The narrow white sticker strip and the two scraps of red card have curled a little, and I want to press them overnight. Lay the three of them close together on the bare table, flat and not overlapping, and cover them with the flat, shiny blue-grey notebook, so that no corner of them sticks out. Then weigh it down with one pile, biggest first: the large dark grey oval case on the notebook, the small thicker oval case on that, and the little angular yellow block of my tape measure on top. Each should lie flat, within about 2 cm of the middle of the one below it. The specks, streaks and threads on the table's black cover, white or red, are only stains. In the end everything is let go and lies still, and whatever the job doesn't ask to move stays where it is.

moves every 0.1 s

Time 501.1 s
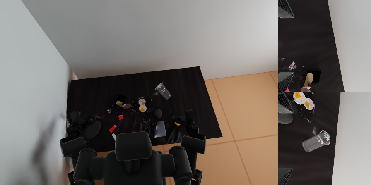C565 R570783350475557578596502529108e570771226 L405786344517560578598499480108e418773224

R498502500500498499500 L502501499501502499500
R497504500500495498500 L504502498501504498500
R492511499499489496500 L508507493502509495492
R489517498498484494500 L512508491504514493492
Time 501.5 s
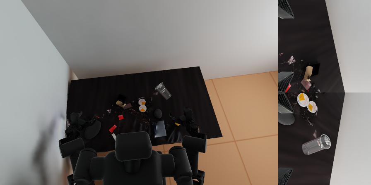C565 R568785350468558575592498540108e576768225 L409786343529556578595495468105e418771220

R486523496497478492500e544477495 L514513483507518492484e496484469
R483527494497473490500e549472500 L518514478510521491487e491480468
R484531491497470487500 L517520470510523496481
R483532490498469486500 L520520469512525500486
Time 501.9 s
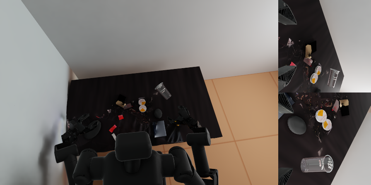C565 R561794348451566557567486573108e593759227 L418790333559539571578496437086e415765211

R484531489499468486500 L523520471513525505482
R484530488499468485500 L523520473513524510487e478487494
R486528488500468485500 L524520476512523515484e474487497
R486525488501467485500 L523522476511523518489
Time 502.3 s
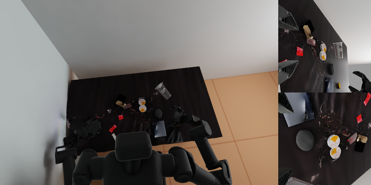C565 R554804344445576535528477593108e606749236 L426796324574537556554519418069e409762209

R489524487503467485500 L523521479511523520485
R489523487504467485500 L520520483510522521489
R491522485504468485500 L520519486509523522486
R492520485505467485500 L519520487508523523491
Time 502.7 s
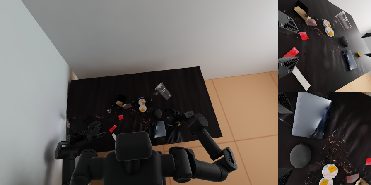C565 R549815337453588511469472591108e614742251 L435807315574557535508545411051e403761212

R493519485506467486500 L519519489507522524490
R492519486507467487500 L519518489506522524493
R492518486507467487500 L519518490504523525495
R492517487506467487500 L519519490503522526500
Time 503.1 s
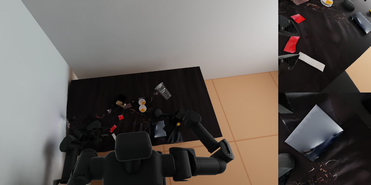C565 R547824330470595500425477561108e612743261 L441817310556581519462545419042e398761217

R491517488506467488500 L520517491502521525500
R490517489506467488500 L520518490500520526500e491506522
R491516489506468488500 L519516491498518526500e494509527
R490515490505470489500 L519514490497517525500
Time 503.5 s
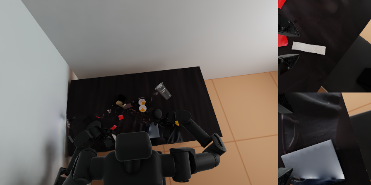C565 R544831325490599498402490517108e607749270 L446825305522597506428520434042e396764226

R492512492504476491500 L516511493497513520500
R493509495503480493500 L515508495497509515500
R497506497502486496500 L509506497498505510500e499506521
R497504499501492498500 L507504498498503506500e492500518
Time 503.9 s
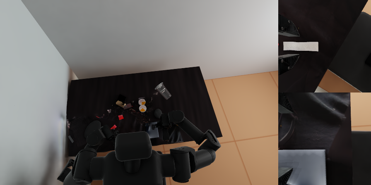C565 R542835322499600500400499492108e603752275 L450829302502600500419502441042e399768234

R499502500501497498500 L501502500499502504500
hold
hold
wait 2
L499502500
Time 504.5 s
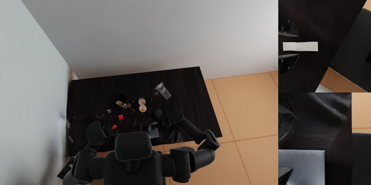C565 R542835322500600500400500490108e602752275 L450829302500600500418500442042e398768236

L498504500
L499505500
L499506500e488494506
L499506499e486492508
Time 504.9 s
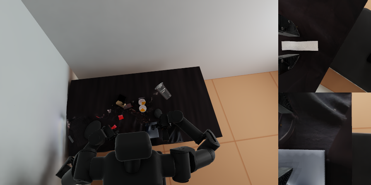C565 R542835322500600500400500490108e602752275 L450831303500600500418500442042e396767237

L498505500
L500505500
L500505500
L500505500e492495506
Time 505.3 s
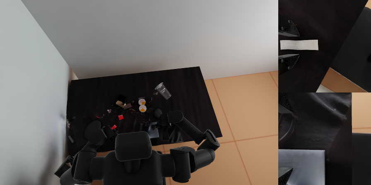C565 R542835322500600500400500490108e602752275 L449833303500600500418500442042e394766239

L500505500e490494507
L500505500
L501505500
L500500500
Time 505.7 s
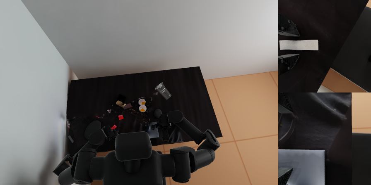C565 R542835322500600500400500490108e602752275 L449834303500600500418500443042e392765240

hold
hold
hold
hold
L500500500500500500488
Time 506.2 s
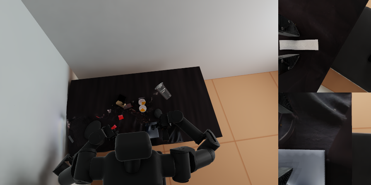C565 R542835322500600500400500490108e602752275 L449834303500600500418500443041e392764240

L500500500500500500488
L501500500500500500481
L501501500500500500486
L501500499500500500488e492495506
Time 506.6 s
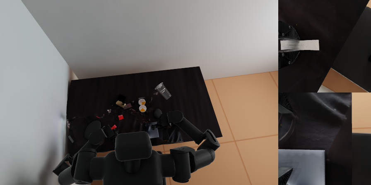C565 R542835322500600500400500490108e602752275 L449834303499600500418500442023e391764241

L501500499500500500494e491494507
L501495499
L501490499
L509486504501504500500
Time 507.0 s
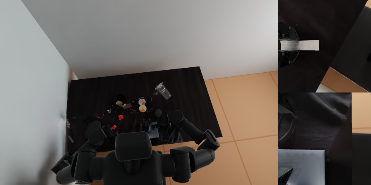C565 R542835322500600500400500490108e602752275 L449832303499600500418499443022e390763244

L515485509501507500506
L533490518500514499500e511510538
L545496525501519499500e520513553
L551498530502522500500
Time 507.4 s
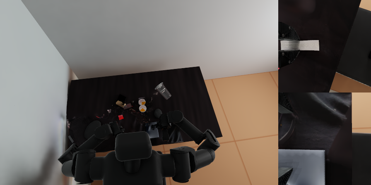C565 R542835322500600500400500490108e602752275 L463829309499600500408499462022e396767258

L554499530501523500500
L553500530501522499500
L549500529501521500500e531493560
L535500521500515500500e519488550
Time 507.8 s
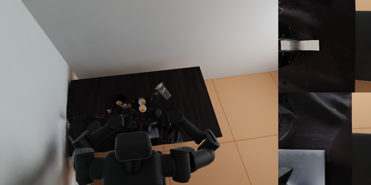C565 R542835322500600500400500490108e602752275 L484830319500600499400500491022e410769278

L521500517501510501500
L510501508501505501500
L505499502
hold
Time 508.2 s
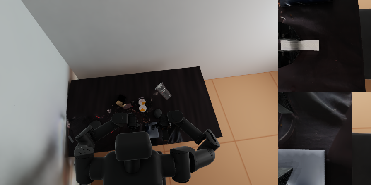C565 R542835322500600500400500490108e602752275 L488830322499600500400499497022e414768285

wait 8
L500503500
L500506501
L499507500
L499505500e493492509
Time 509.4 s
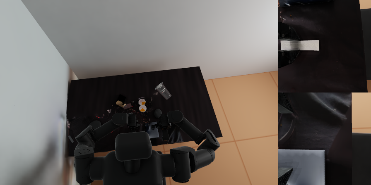C565 R542835322500600500400500490108e602752275 L488832322500600501400500498022e414767285

L499503499500500500514e491490511
L497501501500500501510
L499496500500500500506
L499493500
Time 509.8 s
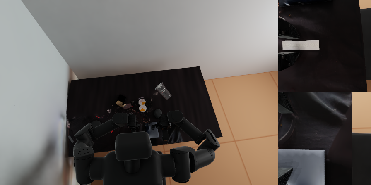C565 R542835322500600500400500490108e602752275 L488831322500600501400500498031e412765288

L500493500e494492509
L499495501e493490511
R493500498 L489495501500504500506
R486500496 L482496499499508500506
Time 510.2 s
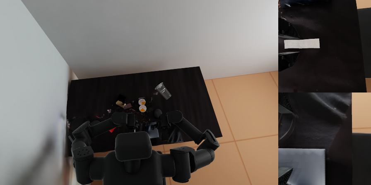C565 R540835322501600501400501490108e601753275 L486829322500600500400500502033e408761291

R470500492499500501500 L464498501500515501511
R459500489 L450500500500522500508e462470507
R463499490 L439501501500524501512e460466505
R475499493500501501500 L437500502501526501508
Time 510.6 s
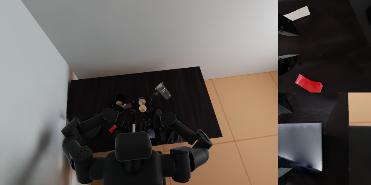C565 R527835319500600500400500491108e595759277 L466829321501600500406501535046e395751292

R490500498 L439500502501525501505
R496501497e503494506 L440500502500523502500
R500501498e506492507 L457500502500516501500
L472500502500510500500
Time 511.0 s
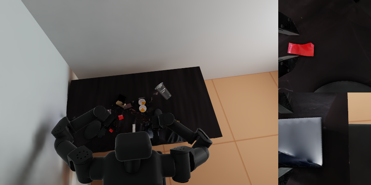C565 R525835319500600500400500492108e594758278 L446829322500600500421500562049e386743291

L488499500500505500500
L496499500
hold
hold
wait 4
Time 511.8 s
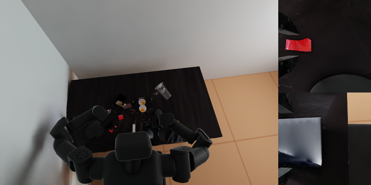C565 R525835318500600500400500492108e595758278 L444829322500600501423499564049e385742290

hold
L501506500
L501512501500499499500
L501512501
L500509500
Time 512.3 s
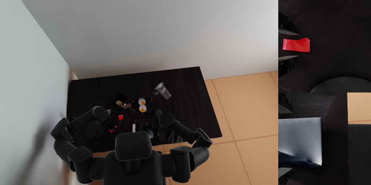C565 R525835319500600500400500492108e595758278 L444833322500600501422500563049e386743290

L501505500e500495504
L501503500e499493505
L498501502500500501489
L499500501500500501489
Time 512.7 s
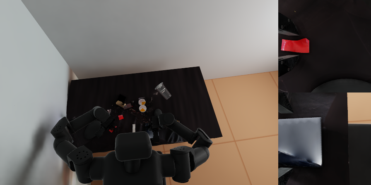C565 R525835319500600500400500492108e595758278 L444834322500600500422500563044e386742291

L499500501500500501482
L500500501500500500487
L500500501500500500488
L500500500500500500493
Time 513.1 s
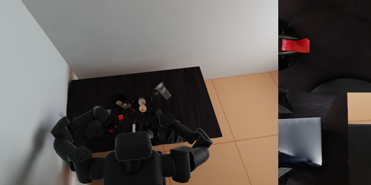C565 R525835319500600500400500492108e595758278 L444834322500600500422500563030e386742291

L500495500500500500495e497491504
L500490500500500500495e495488505
L505486502501497500495
L511487503501493500505
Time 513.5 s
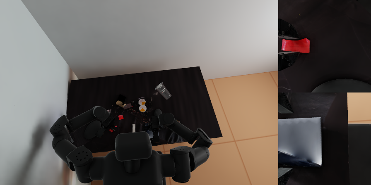C565 R525835319500600500400500492108e595758278 L446830322500600500420500559030e385740293

L526493504500485500500
L539497505500478500500
L545502503499475500500
L546503502499474500500
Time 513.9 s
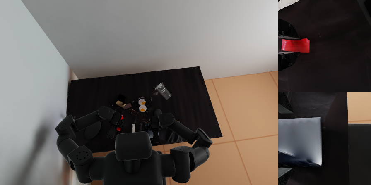C565 R525835319500600500400500492108e595758278 L461829325499600501404499530030e391745294

L546503501500475499500
L545502501500476499500
L533502500499484499500
L523502500499490499500
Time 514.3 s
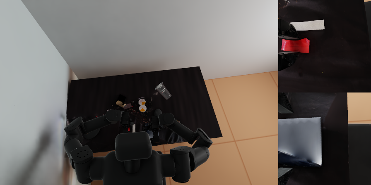C565 R525835319500600500400500492108e595758278 L476830325500600500400500501030e399753294

L509502501500495500500
L503501499
hold
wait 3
L500502500500498500500
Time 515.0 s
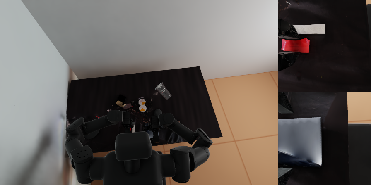C565 R525835319500600500400500492108e595758278 L478830325500600500400500497030e401754294

L500506500500496500500
L501506499
L500505500
L500502500500500500514
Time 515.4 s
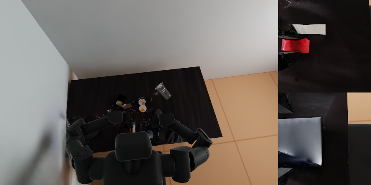C565 R525835319500600500400500492108e595758278 L478832325500600500400500494031e401755293

L500501500500500500509
L500497499500500500506
L500493499e498493506
L500492500e497492507
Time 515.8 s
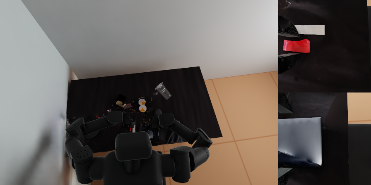C565 R525835319500600500400500492108e595758278 L478831325500600500400500494039e400754294

L500494502
L495495506501498501507
L489495511501496501507
L477497525502491501512
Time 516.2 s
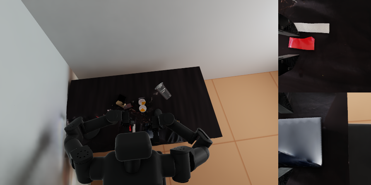C565 R525835319500600500400500492108e595758278 L475829328500600502400500490045e398752295

L468499535503487501509
L463500540503485501509
L465500539504485501505
L473500530503489501500
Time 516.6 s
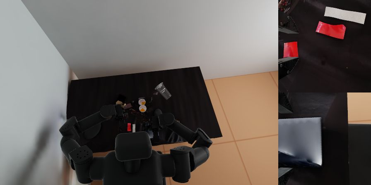C565 R525835319500600500400500492108e595758278 L462829343498600506404500471055e394749294

L483501519502493500500
L492500509501497500500
L496500503
hold
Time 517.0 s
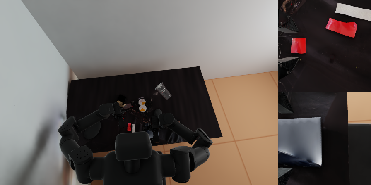C565 R525835319500600500400500492108e595758278 L459829346498600507406500467055e393748294

hold
hold
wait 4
L500506501500499500500
L499511501500498500500
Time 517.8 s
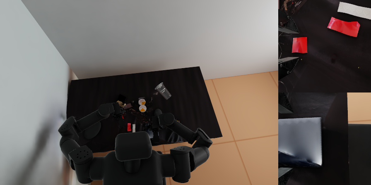C565 R525835319500600500400500492108e595758278 L459831347497600508406500466055e393748294

L501512499
L501510498
L502506499
L501504499
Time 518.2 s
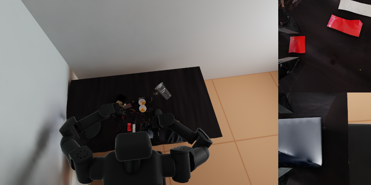C565 R525835319500600500400500492108e595758278 L458834347497600507406500465055e394749294

L502502499499500500490
L502501498499500500490
L502500498500500499482
L501500499500500499487
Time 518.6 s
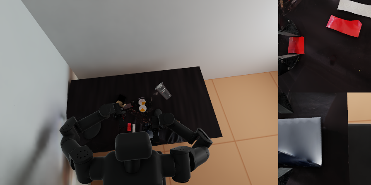C565 R525835319500600500400500492108e595758278 L459834347497600507406500465041e394749294

L500500499500500500489
L501500500500500500495
L501495499
L501490499
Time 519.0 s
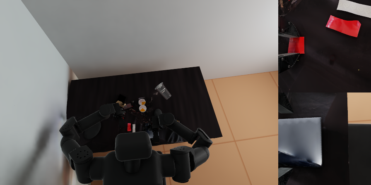C565 R525835319500600500400500492108e595758278 L459833346497600507406500465037e394749293

L504487494500502500500
L507486489500504500506
L517491473500508499500
L524497461500510500500
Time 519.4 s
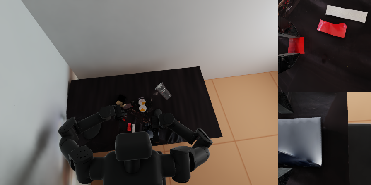C565 R525835319500600500400500492108e595758278 L463829339498600507404500473037e393749292

L528502451499512500500
L530502449500513499500
L529502450500513499500
L529502451499513500500
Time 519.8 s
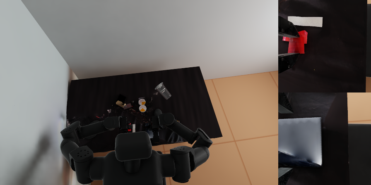C565 R525835319500600500400500492108e595758278 L474830319499600508400500490037e394753289

L521502465499509500500
L514502477499506499500
L505501490
L503500496
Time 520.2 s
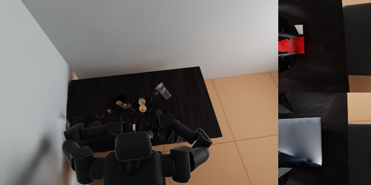C565 R525835319500600500400500492108e595758278 L478830311500600507400500498037e396756287

hold
hold
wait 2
R501503500499499504500 L500503501
R503506500499499508500 L499506501
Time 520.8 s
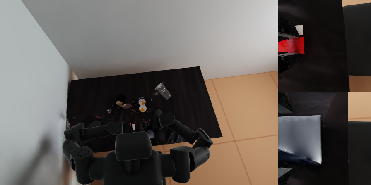C565 R524835319495600500401495491108e596757278 L479831311500600507400500498037e396756287

R506509501499500507500 L499506500
R504510499499500506500 L500505500
R498507498499501503500 L500503500500499500514
R495504498 L500501500500499500510
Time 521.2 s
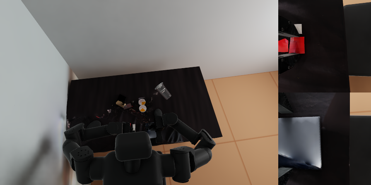C565 R525838319488599499401488491108e598756276 L478832311500600507400500497042e396756287

R492503498500500499500 L500496500500500500506
R494503498500500498500 L500492500e498493507
R497503499500500495500 L501486501e497491508
R499503500501500492500 L500482502
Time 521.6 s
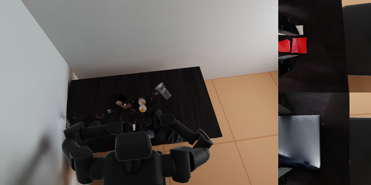C565 R524839318494600499401494491108e595758277 L479829311499600507400500498046e396754289

R499503500501500493500 L497481504500498500518
R499502500500499495500 L495481508500496500518
R499500500500500498486 L490490514499491499532
R499498500500500500486 L486499518499487499523
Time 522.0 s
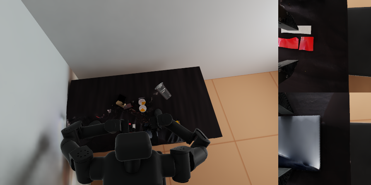C565 R523839318500600500400500491104e592760278 L476823314499600506401500489073e394752289

R499499499500500500488 L482505521498485500532e490490500
R500500499500500500493 L482507520497485499523e491490501
R500494499500500500493e504495504 L481508522498486500523
R500489499500500500493e506493505 L482509521498486500514
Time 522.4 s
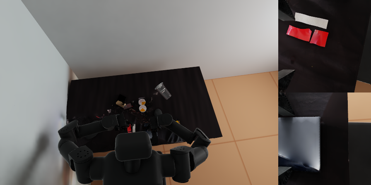C565 R523839318500600499400500491101e593759279 L470826321499600502404500471101e391750289

R490486502 L487509515499489500507
R480487502 L491509509499493500500
R473492501 L496506504499497500500
R475497501 L498502502
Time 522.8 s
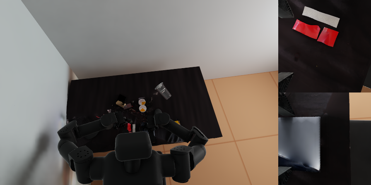C565 R516834319500600500400500491101e590760282 L466829326499600500408499460109e390750289

R485500501e493500510
R495500501e500496507
hold
hold
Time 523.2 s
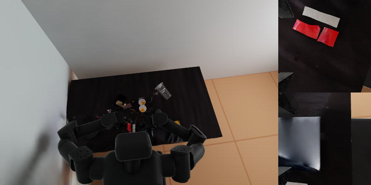C565 R514834319500600500400500491101e588760284 L466829326499600500408499460109e390750288

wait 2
L501499502500499499500e500501499
L502498507501495498500e501503497
L502497515503489498500e503507495
L502495521503484497500e505510493
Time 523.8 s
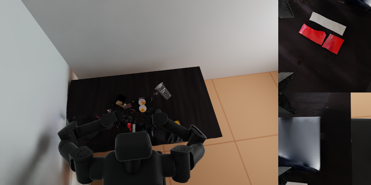C565 R514834319500600500400500491101e588760284 L467828330502600503413503450109e391752287

L500494524503479496500e506513490
L495493528503474495500e507515487
L490494527502470494500e508517484
L482495527502466494500e509518482
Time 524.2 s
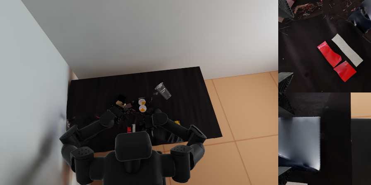C565 R514834319500600500400500491101e588760284 L465825342507599509441512420109e394758281

L474497523501463494500e509518479
L466499517499461493500e510518477
L459503511497459493500e510517474
L451507503497458493500e509516473
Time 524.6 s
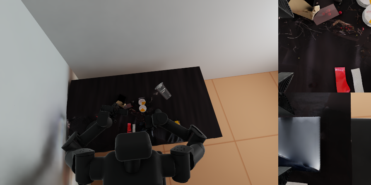C565 R514834319500600500400500491101e588760284 L450825349510599513496514401109e398765272

L447510494496458494500e508514471
L445513486495459495500e508512471
L446514479495460495500e508510471
L448515473495463496500e507508471
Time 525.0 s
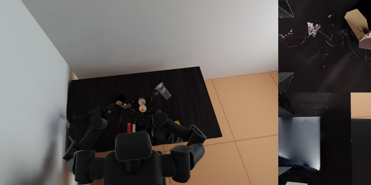C565 R514834319500600500400500491101e588760284 L428829344510599513553506416109e401770261

L453515471496467497500e506506473
L459513471496471497500e505504476
L466510473497476498500e504503481
L475507479498483499500e502502485
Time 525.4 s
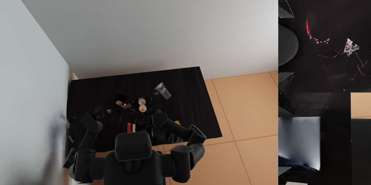C565 R514834319500600500400500491101e588760284 L412834334508599512582500442109e402772252

L486504487499491500500e501501491
L494501495500496500500e501500497
hold
hold
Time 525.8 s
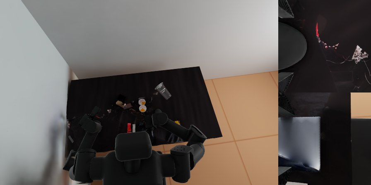C565 R514834319500600500400500491101e587760284 L409835331508599512585500447109e403772250

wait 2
R492500500 L500506498498501501500
R484500500 L499513494497501502500
R465502500500502500490 L496513491496501503500
R451503501 L495510489495501503500
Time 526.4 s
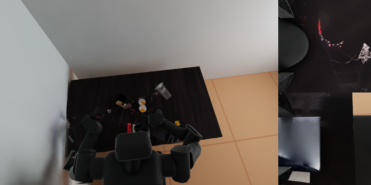C565 R504834319501600500400501493101e580763286 L409839329505600508584500446109e403772250

R442503499499502501490e458508519 L492505489494500503500
R444503500500503501490e459503521 L492502490494500504500
R460503501 L493501493496500504500e499500503
R473504500 L495501494497501502500e503502500
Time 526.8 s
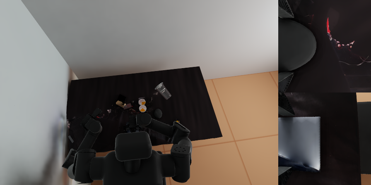C565 R485835319499600500400499496101e566765293 L406840325501600501584500446109e401771252

R489506502 L498500496498500501490
R496507501e499494509 L498499498499499501490
R501507501e503492510 L499498500500500500479
R503505502 L498498500500500500482
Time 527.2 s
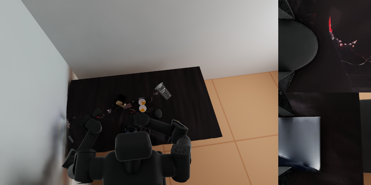C565 R483837320499600500400499496101e565764295 L406839324500600500585500447104e401771252

R502504501500500499514 L498499500500500500482
R501503500500501500507 L499499500500500500482e507504498
R500501501500501500506 L499493501502500501490e507504494
Re502493508 L500489499503500500490
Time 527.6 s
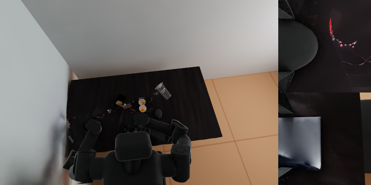C565 R483838320499600500400499497107e565764296 L406838324500600501584501447104e402772250

R500495500e504491511 L504485500505503500490
R502489502 L507484500505505501490
R500488500 L517491498503512501490
R500490500 L526497497501518501490e509504488
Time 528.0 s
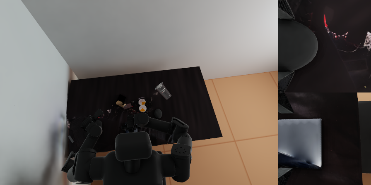C565 R483834320500600500400500496108e567761298 L411833324500600507577504436104e401771246

R507490505500500500495 L538500494500523502490e509504489
R513489509500500500495e515485512 L545500494500527502490
R529492519500500500491e526478514 L549500494499530502490
R541495528501499500493 L549499494500530502490
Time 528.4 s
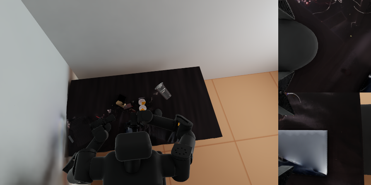C565 R491831324499600500400499495101e573756301 L429833321500600506546505412104e403772244

R550497532501500499490 L549498496500530502490
R550496533500501500493 L549498496499530503490e497500517
R551497534500501500491 L549498497499530502490e499500522
R552497534500501500494 L549497497499530502490
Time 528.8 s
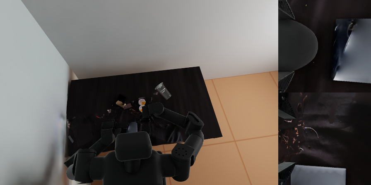C565 R511829336499600499400499493091e585747302 L450834317500600504504504400104e403772250

R551498533500501500495 L549497497499530502490
R552499534 L550498498499530501490
R549499533 L548499498499530501490
R548500532501501499500 L546499498499529501490
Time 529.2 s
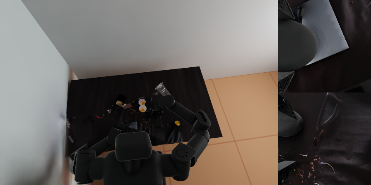C565 R532829348499600499400499492087e592740302 L470833315500600501461501408104e407773258

R535500524 L538498499499529501490e506497533
R523500516 L531498501499530501490e501494536
R509500508 L518498505501530501490
R504499504 L510498505502529501490
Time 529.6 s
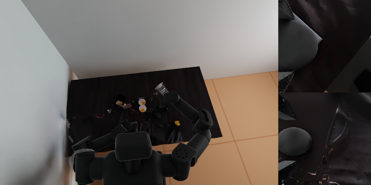C565 R540830353500600500400500493087e593738303 L482833312501600499426500433104e407771270

L502498505502529501490
L499498506502530501490e486482530
L496499507502529501490e487480532
L496498508502529502490
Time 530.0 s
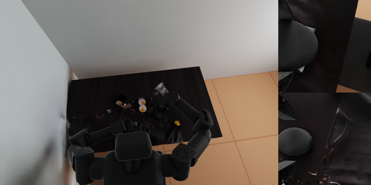C565 R540829353500600500400500493087e593738303 L483833312501600498404500471104e403765281

L497498507502524502490
L498499508502520501490
L498499506502514500490
L498499506502508500490e498490513
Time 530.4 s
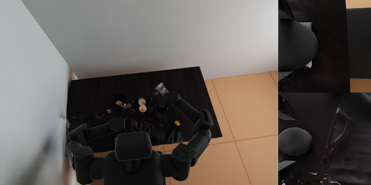C565 R540829353500600500400500493087e593737303 L483833313501600499400501496104e402761287

L499499504501504501490e499492510
L498499505
L499499504
L500499503
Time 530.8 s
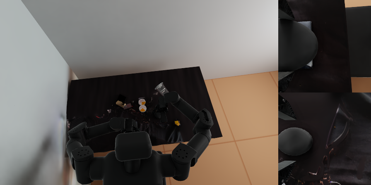C565 R540829353500600500400500493087e593737303 L482833313500600499400500498104e402759289

L500499503
L500499503
L500499503
hold
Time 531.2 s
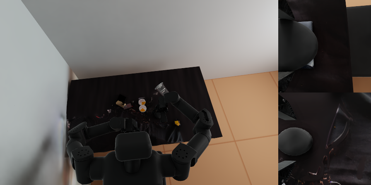C565 R540829353500600500400500493087e593737303 L482833314500600500400500498104e402759289

hold
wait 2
L500504500
L500509500
R500506500 L500509499
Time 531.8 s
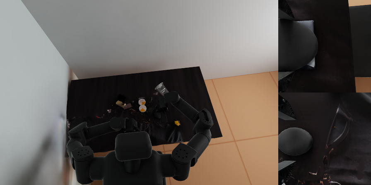C565 R540830353500600500400500493087e593738303 L482835315499600501400499498104e403759289

R500512501499499500500 L500506497
R500513499 L501504498500500499514
R499511498 L501504498500500499505
R499508498500500500489 L499502496e498496504
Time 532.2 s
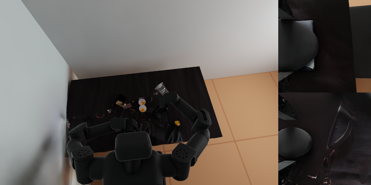C565 R540834354500600500400500493086e592739304 L483836315500600501400500498107e402759289

R499506498500500500489 L499501494e497495504
R500503499500499500470 L500495493
R499501499500499500475 L501490491
R499501498500500500483 L500487494
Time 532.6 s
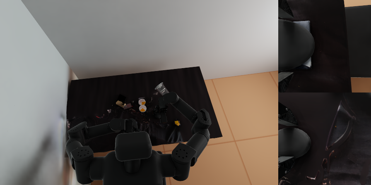C565 R540834354499600500400499493065e592739304 L482833312500600501400500498108e401758290

R499500499500500500490 L500487497
R499491498500499500490 L498487500
R499482499500499500490 L497486502e495490508
R493476498 L487491512500496500500e489485508
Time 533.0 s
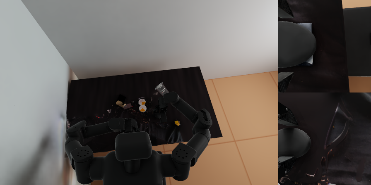C565 R540830352500600499400500492065e592738303 L481828313500600500400500497108e399755291

R486475495 L477497522500494500500
R469485484500501500490 L465501530500492501500
R458494477 L460500536500491501500
R448500468500500501490 L458500539500490500500
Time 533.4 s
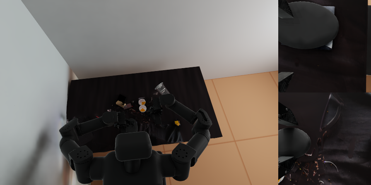C565 R527825347501600500400501495065e591740303 L468828326500600500401500486108e392749292

R448500466 L458500539500490500500
R447500465499500501490 L457500538500490501500
R447500466 L457500538500489500500
R447500466500500501490 L459500537500490500500
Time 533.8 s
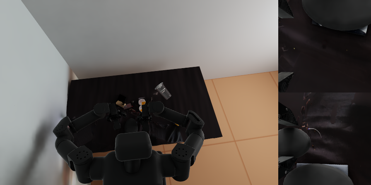C565 R506825334501600500400501497065e583748303 L452828341500600500404500472108e387743292

R447500466 L460499536500490501500
R449500466499500501490 L472499526500493500500
R451499467 L480500517501495500500
R464499476 L491501507
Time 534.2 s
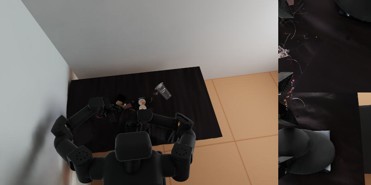C565 R487825323500600500400500497065e571755303 L442828351500600500407500464108e386741293

R476499483500500501490 L497500502
R490500494e494496506
R496500496e499494507
R500498502
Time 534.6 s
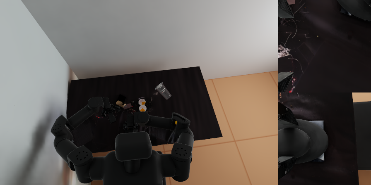C565 R482825320500600500400500498065e568755304 L441828351500600501407500464108e386740293

hold
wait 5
R501501503
R501501505
R501504505
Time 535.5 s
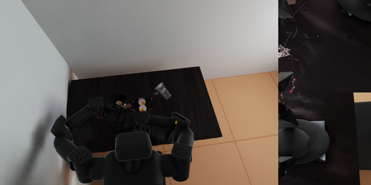C565 R482825321500600500400500497065e568755305 L441828351500600501407500463108e386740293

R500506503e500492507
R500506501e500491508
R503505502
R502503502500500499517
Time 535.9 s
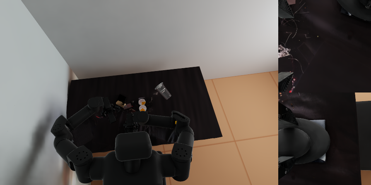C565 R482827321500600500400500497066e568752307 L441828351500600501407500463108e386740293

R501501501500501499517
R500498501500500500514
R500496500500500500505e502491507
R500492501e502489509
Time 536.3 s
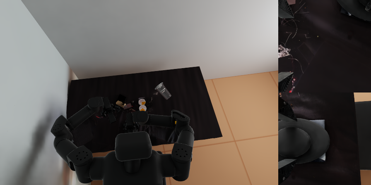C565 R482826321500600499400500498082e568751308 L441828351500600501407500463108e386740293

R501489502
R510488502
R517488503
R536492508500499500500
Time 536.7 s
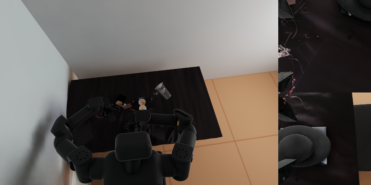C565 R487821321500600499400500497082e574747309 L441828351500600501407500463108e386740293

R550497509e544478495
R560499511501499500494e550475490
R562499510501498499494
R562500509500499499493
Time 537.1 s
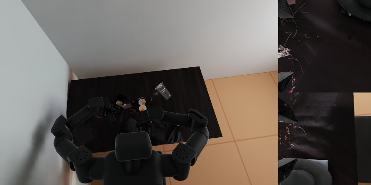C565 R511821324500600499400500494077e592738303 L441828351500600501407500463108e386740293

R561499510500499500500
R562498511501499500495
R562498511
R562499511500499499500
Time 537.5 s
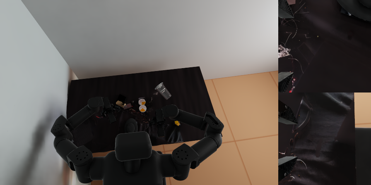C565 R535821326499600499400499491071e607729294 L441828351500600501407500463108e386740293

R563500512
R564499513501500499500e521484475
R564499511501499499500e518486476
R561506509
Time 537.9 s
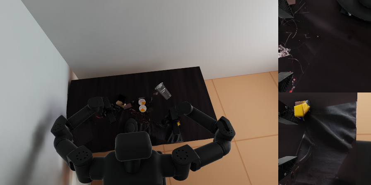C565 R560821330499600500401499488071e614722285 L441828351500600501407500463108e386740293

R559511509500500499500
R544514505
R529515503
R513515500
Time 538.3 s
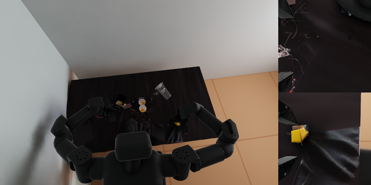C565 R575826333500600500401500488071e616720282 L441828351500600501407500463108e386740293

R506516499
R501511497
R501505497
R501501499
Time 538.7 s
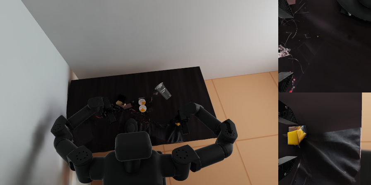C565 R576829332500600500401500488071e616721282 L441828351500600501407500463108e386740293

R501501499
R501501499
R501501499
R501501499
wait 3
R500499500
R500498500
R502498500
R504498500
R507499501
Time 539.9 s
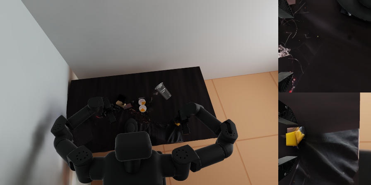C565 R577829331500600499401500488071e616721282 L441828351500600501407500463108e386740293

R509500501501499500500
R509500501
R506500501
R503505501
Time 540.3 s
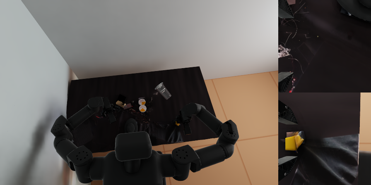C565 R579829332500600500401500488071e616720281 L441828351500600501407500463108e386740293

R502509501
R500510500
R500508499
R500506499499500500486
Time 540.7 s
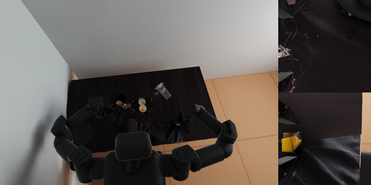C565 R580833332500600500401500488069e616722282 L441828351500600501407500463108e386740293

R500504500500500500486
R500502500500500500467
R500500500500500500474
R500499500500500500483
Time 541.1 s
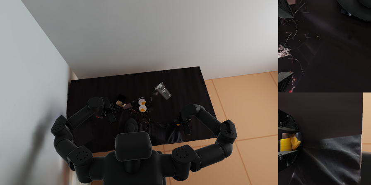C565 R580833332500600500401500488044e616722282 L441828351500600501407500463108e386740293

R499499500500500500491
R499488500500500500491
R499478500500500501491
R501472503
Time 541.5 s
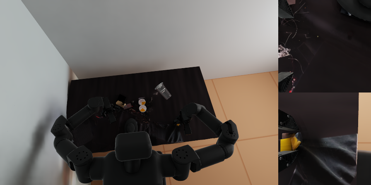C565 R579828331500600499401499488044e617720281 L441828351500600501407500463108e386740293

R501471504
R491474503
R483478502
R463488498
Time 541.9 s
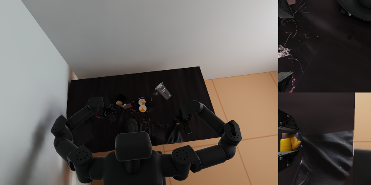C565 R575819331500600499401500489044e617718281 L441828351500600501407500463108e386740293

R449495496
R437499491
R436500489
R435500489e480530519
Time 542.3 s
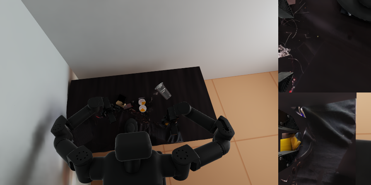C565 R551818329501600500401501489044e612724287 L441828351500600501407500463108e386740293

R435501489e475533519
R433501489
R434499489
R434499489
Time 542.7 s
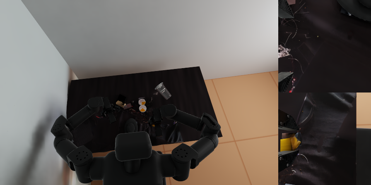C565 R525818326500600500401500489044e600737296 L441828351500600501407500463108e386740293

R434500489
R435500489
R437500490
R439500491
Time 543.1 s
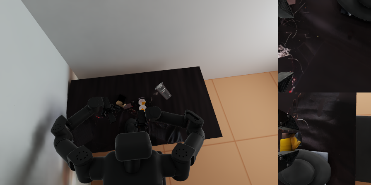C565 R499818323500600500401500488044e583746305 L441828351500600501407500463108e386740293

R440500491
R457500494
R472499496e475495513
R489500501e489491511
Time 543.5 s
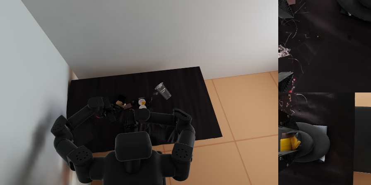C565 R483819320499600499401499488044e569749310 L441828351500600501407500463108e386740293

R497499503
R500500502
hold
hold
R501502501
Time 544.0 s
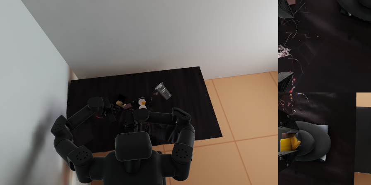C565 R482819321499600500401499488044e569748311 L441828351500600501407500463108e386740293

R502506501
R502507501
R502506500e500492506
R501503499500499499517e500490507
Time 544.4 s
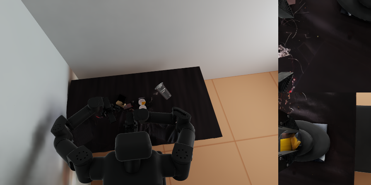C565 R483821321499600499401499488046e569747311 L441828351500600501407500463108e386740293

R503499502501499499517
R501497501500500500514
R500495500500500500505
R500486501
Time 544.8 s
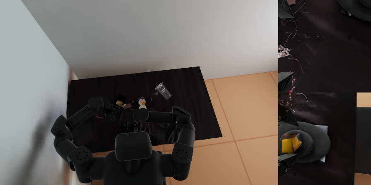C565 R483819321500600499401500487060e569745313 L441828351500600501407500463108e386740293

R500479501e502484510
R500476502e503480511
R501476503
R503479502
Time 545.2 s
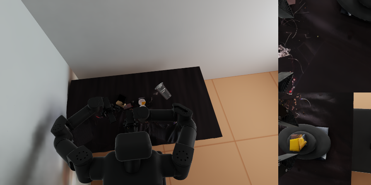C565 R483811321500600499401500487060e570739316 L441828351500600501407500463108e386740293

R503481503
R515489507501500500505e514482504
R526496510501500500505e524479501
R541500515501501499507
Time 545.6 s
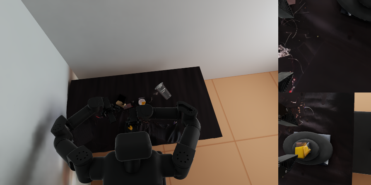C565 R491807323500600500401500487065e577733316 L441828351500600501407500463108e386740293

R546501515
R547501515
R544499515
R532499511
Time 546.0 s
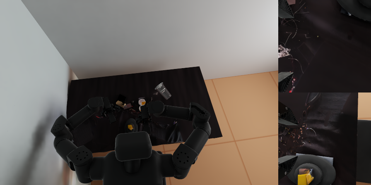C565 R508808328500600500401500487068e590728311 L441828351500600501407500463108e386740293

R521499508
R510499504
R504499503
hold
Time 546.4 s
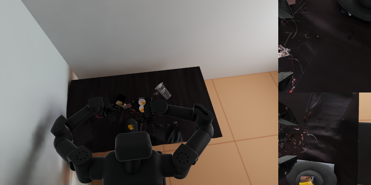C565 R512808329500600500401500488068e593727309 L441828351500600501407500463108e386740293

hold
hold
hold
hold
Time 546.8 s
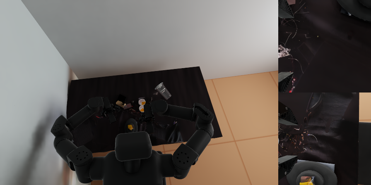C565 R512807329500600500401500488068e593727309 L441828351500600501407500463108e386740293

hold
hold
hold
hold
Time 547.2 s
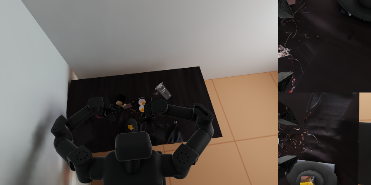C565 R512807330500600500401500488068e593727309 L441828351500600501407500463108e386740293

hold
hold
hold
hold
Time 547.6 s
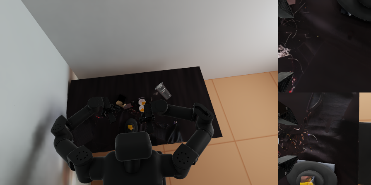C565 R512807330500600500401500488068e593727309 L441828351500600501407500463108e386740293

done
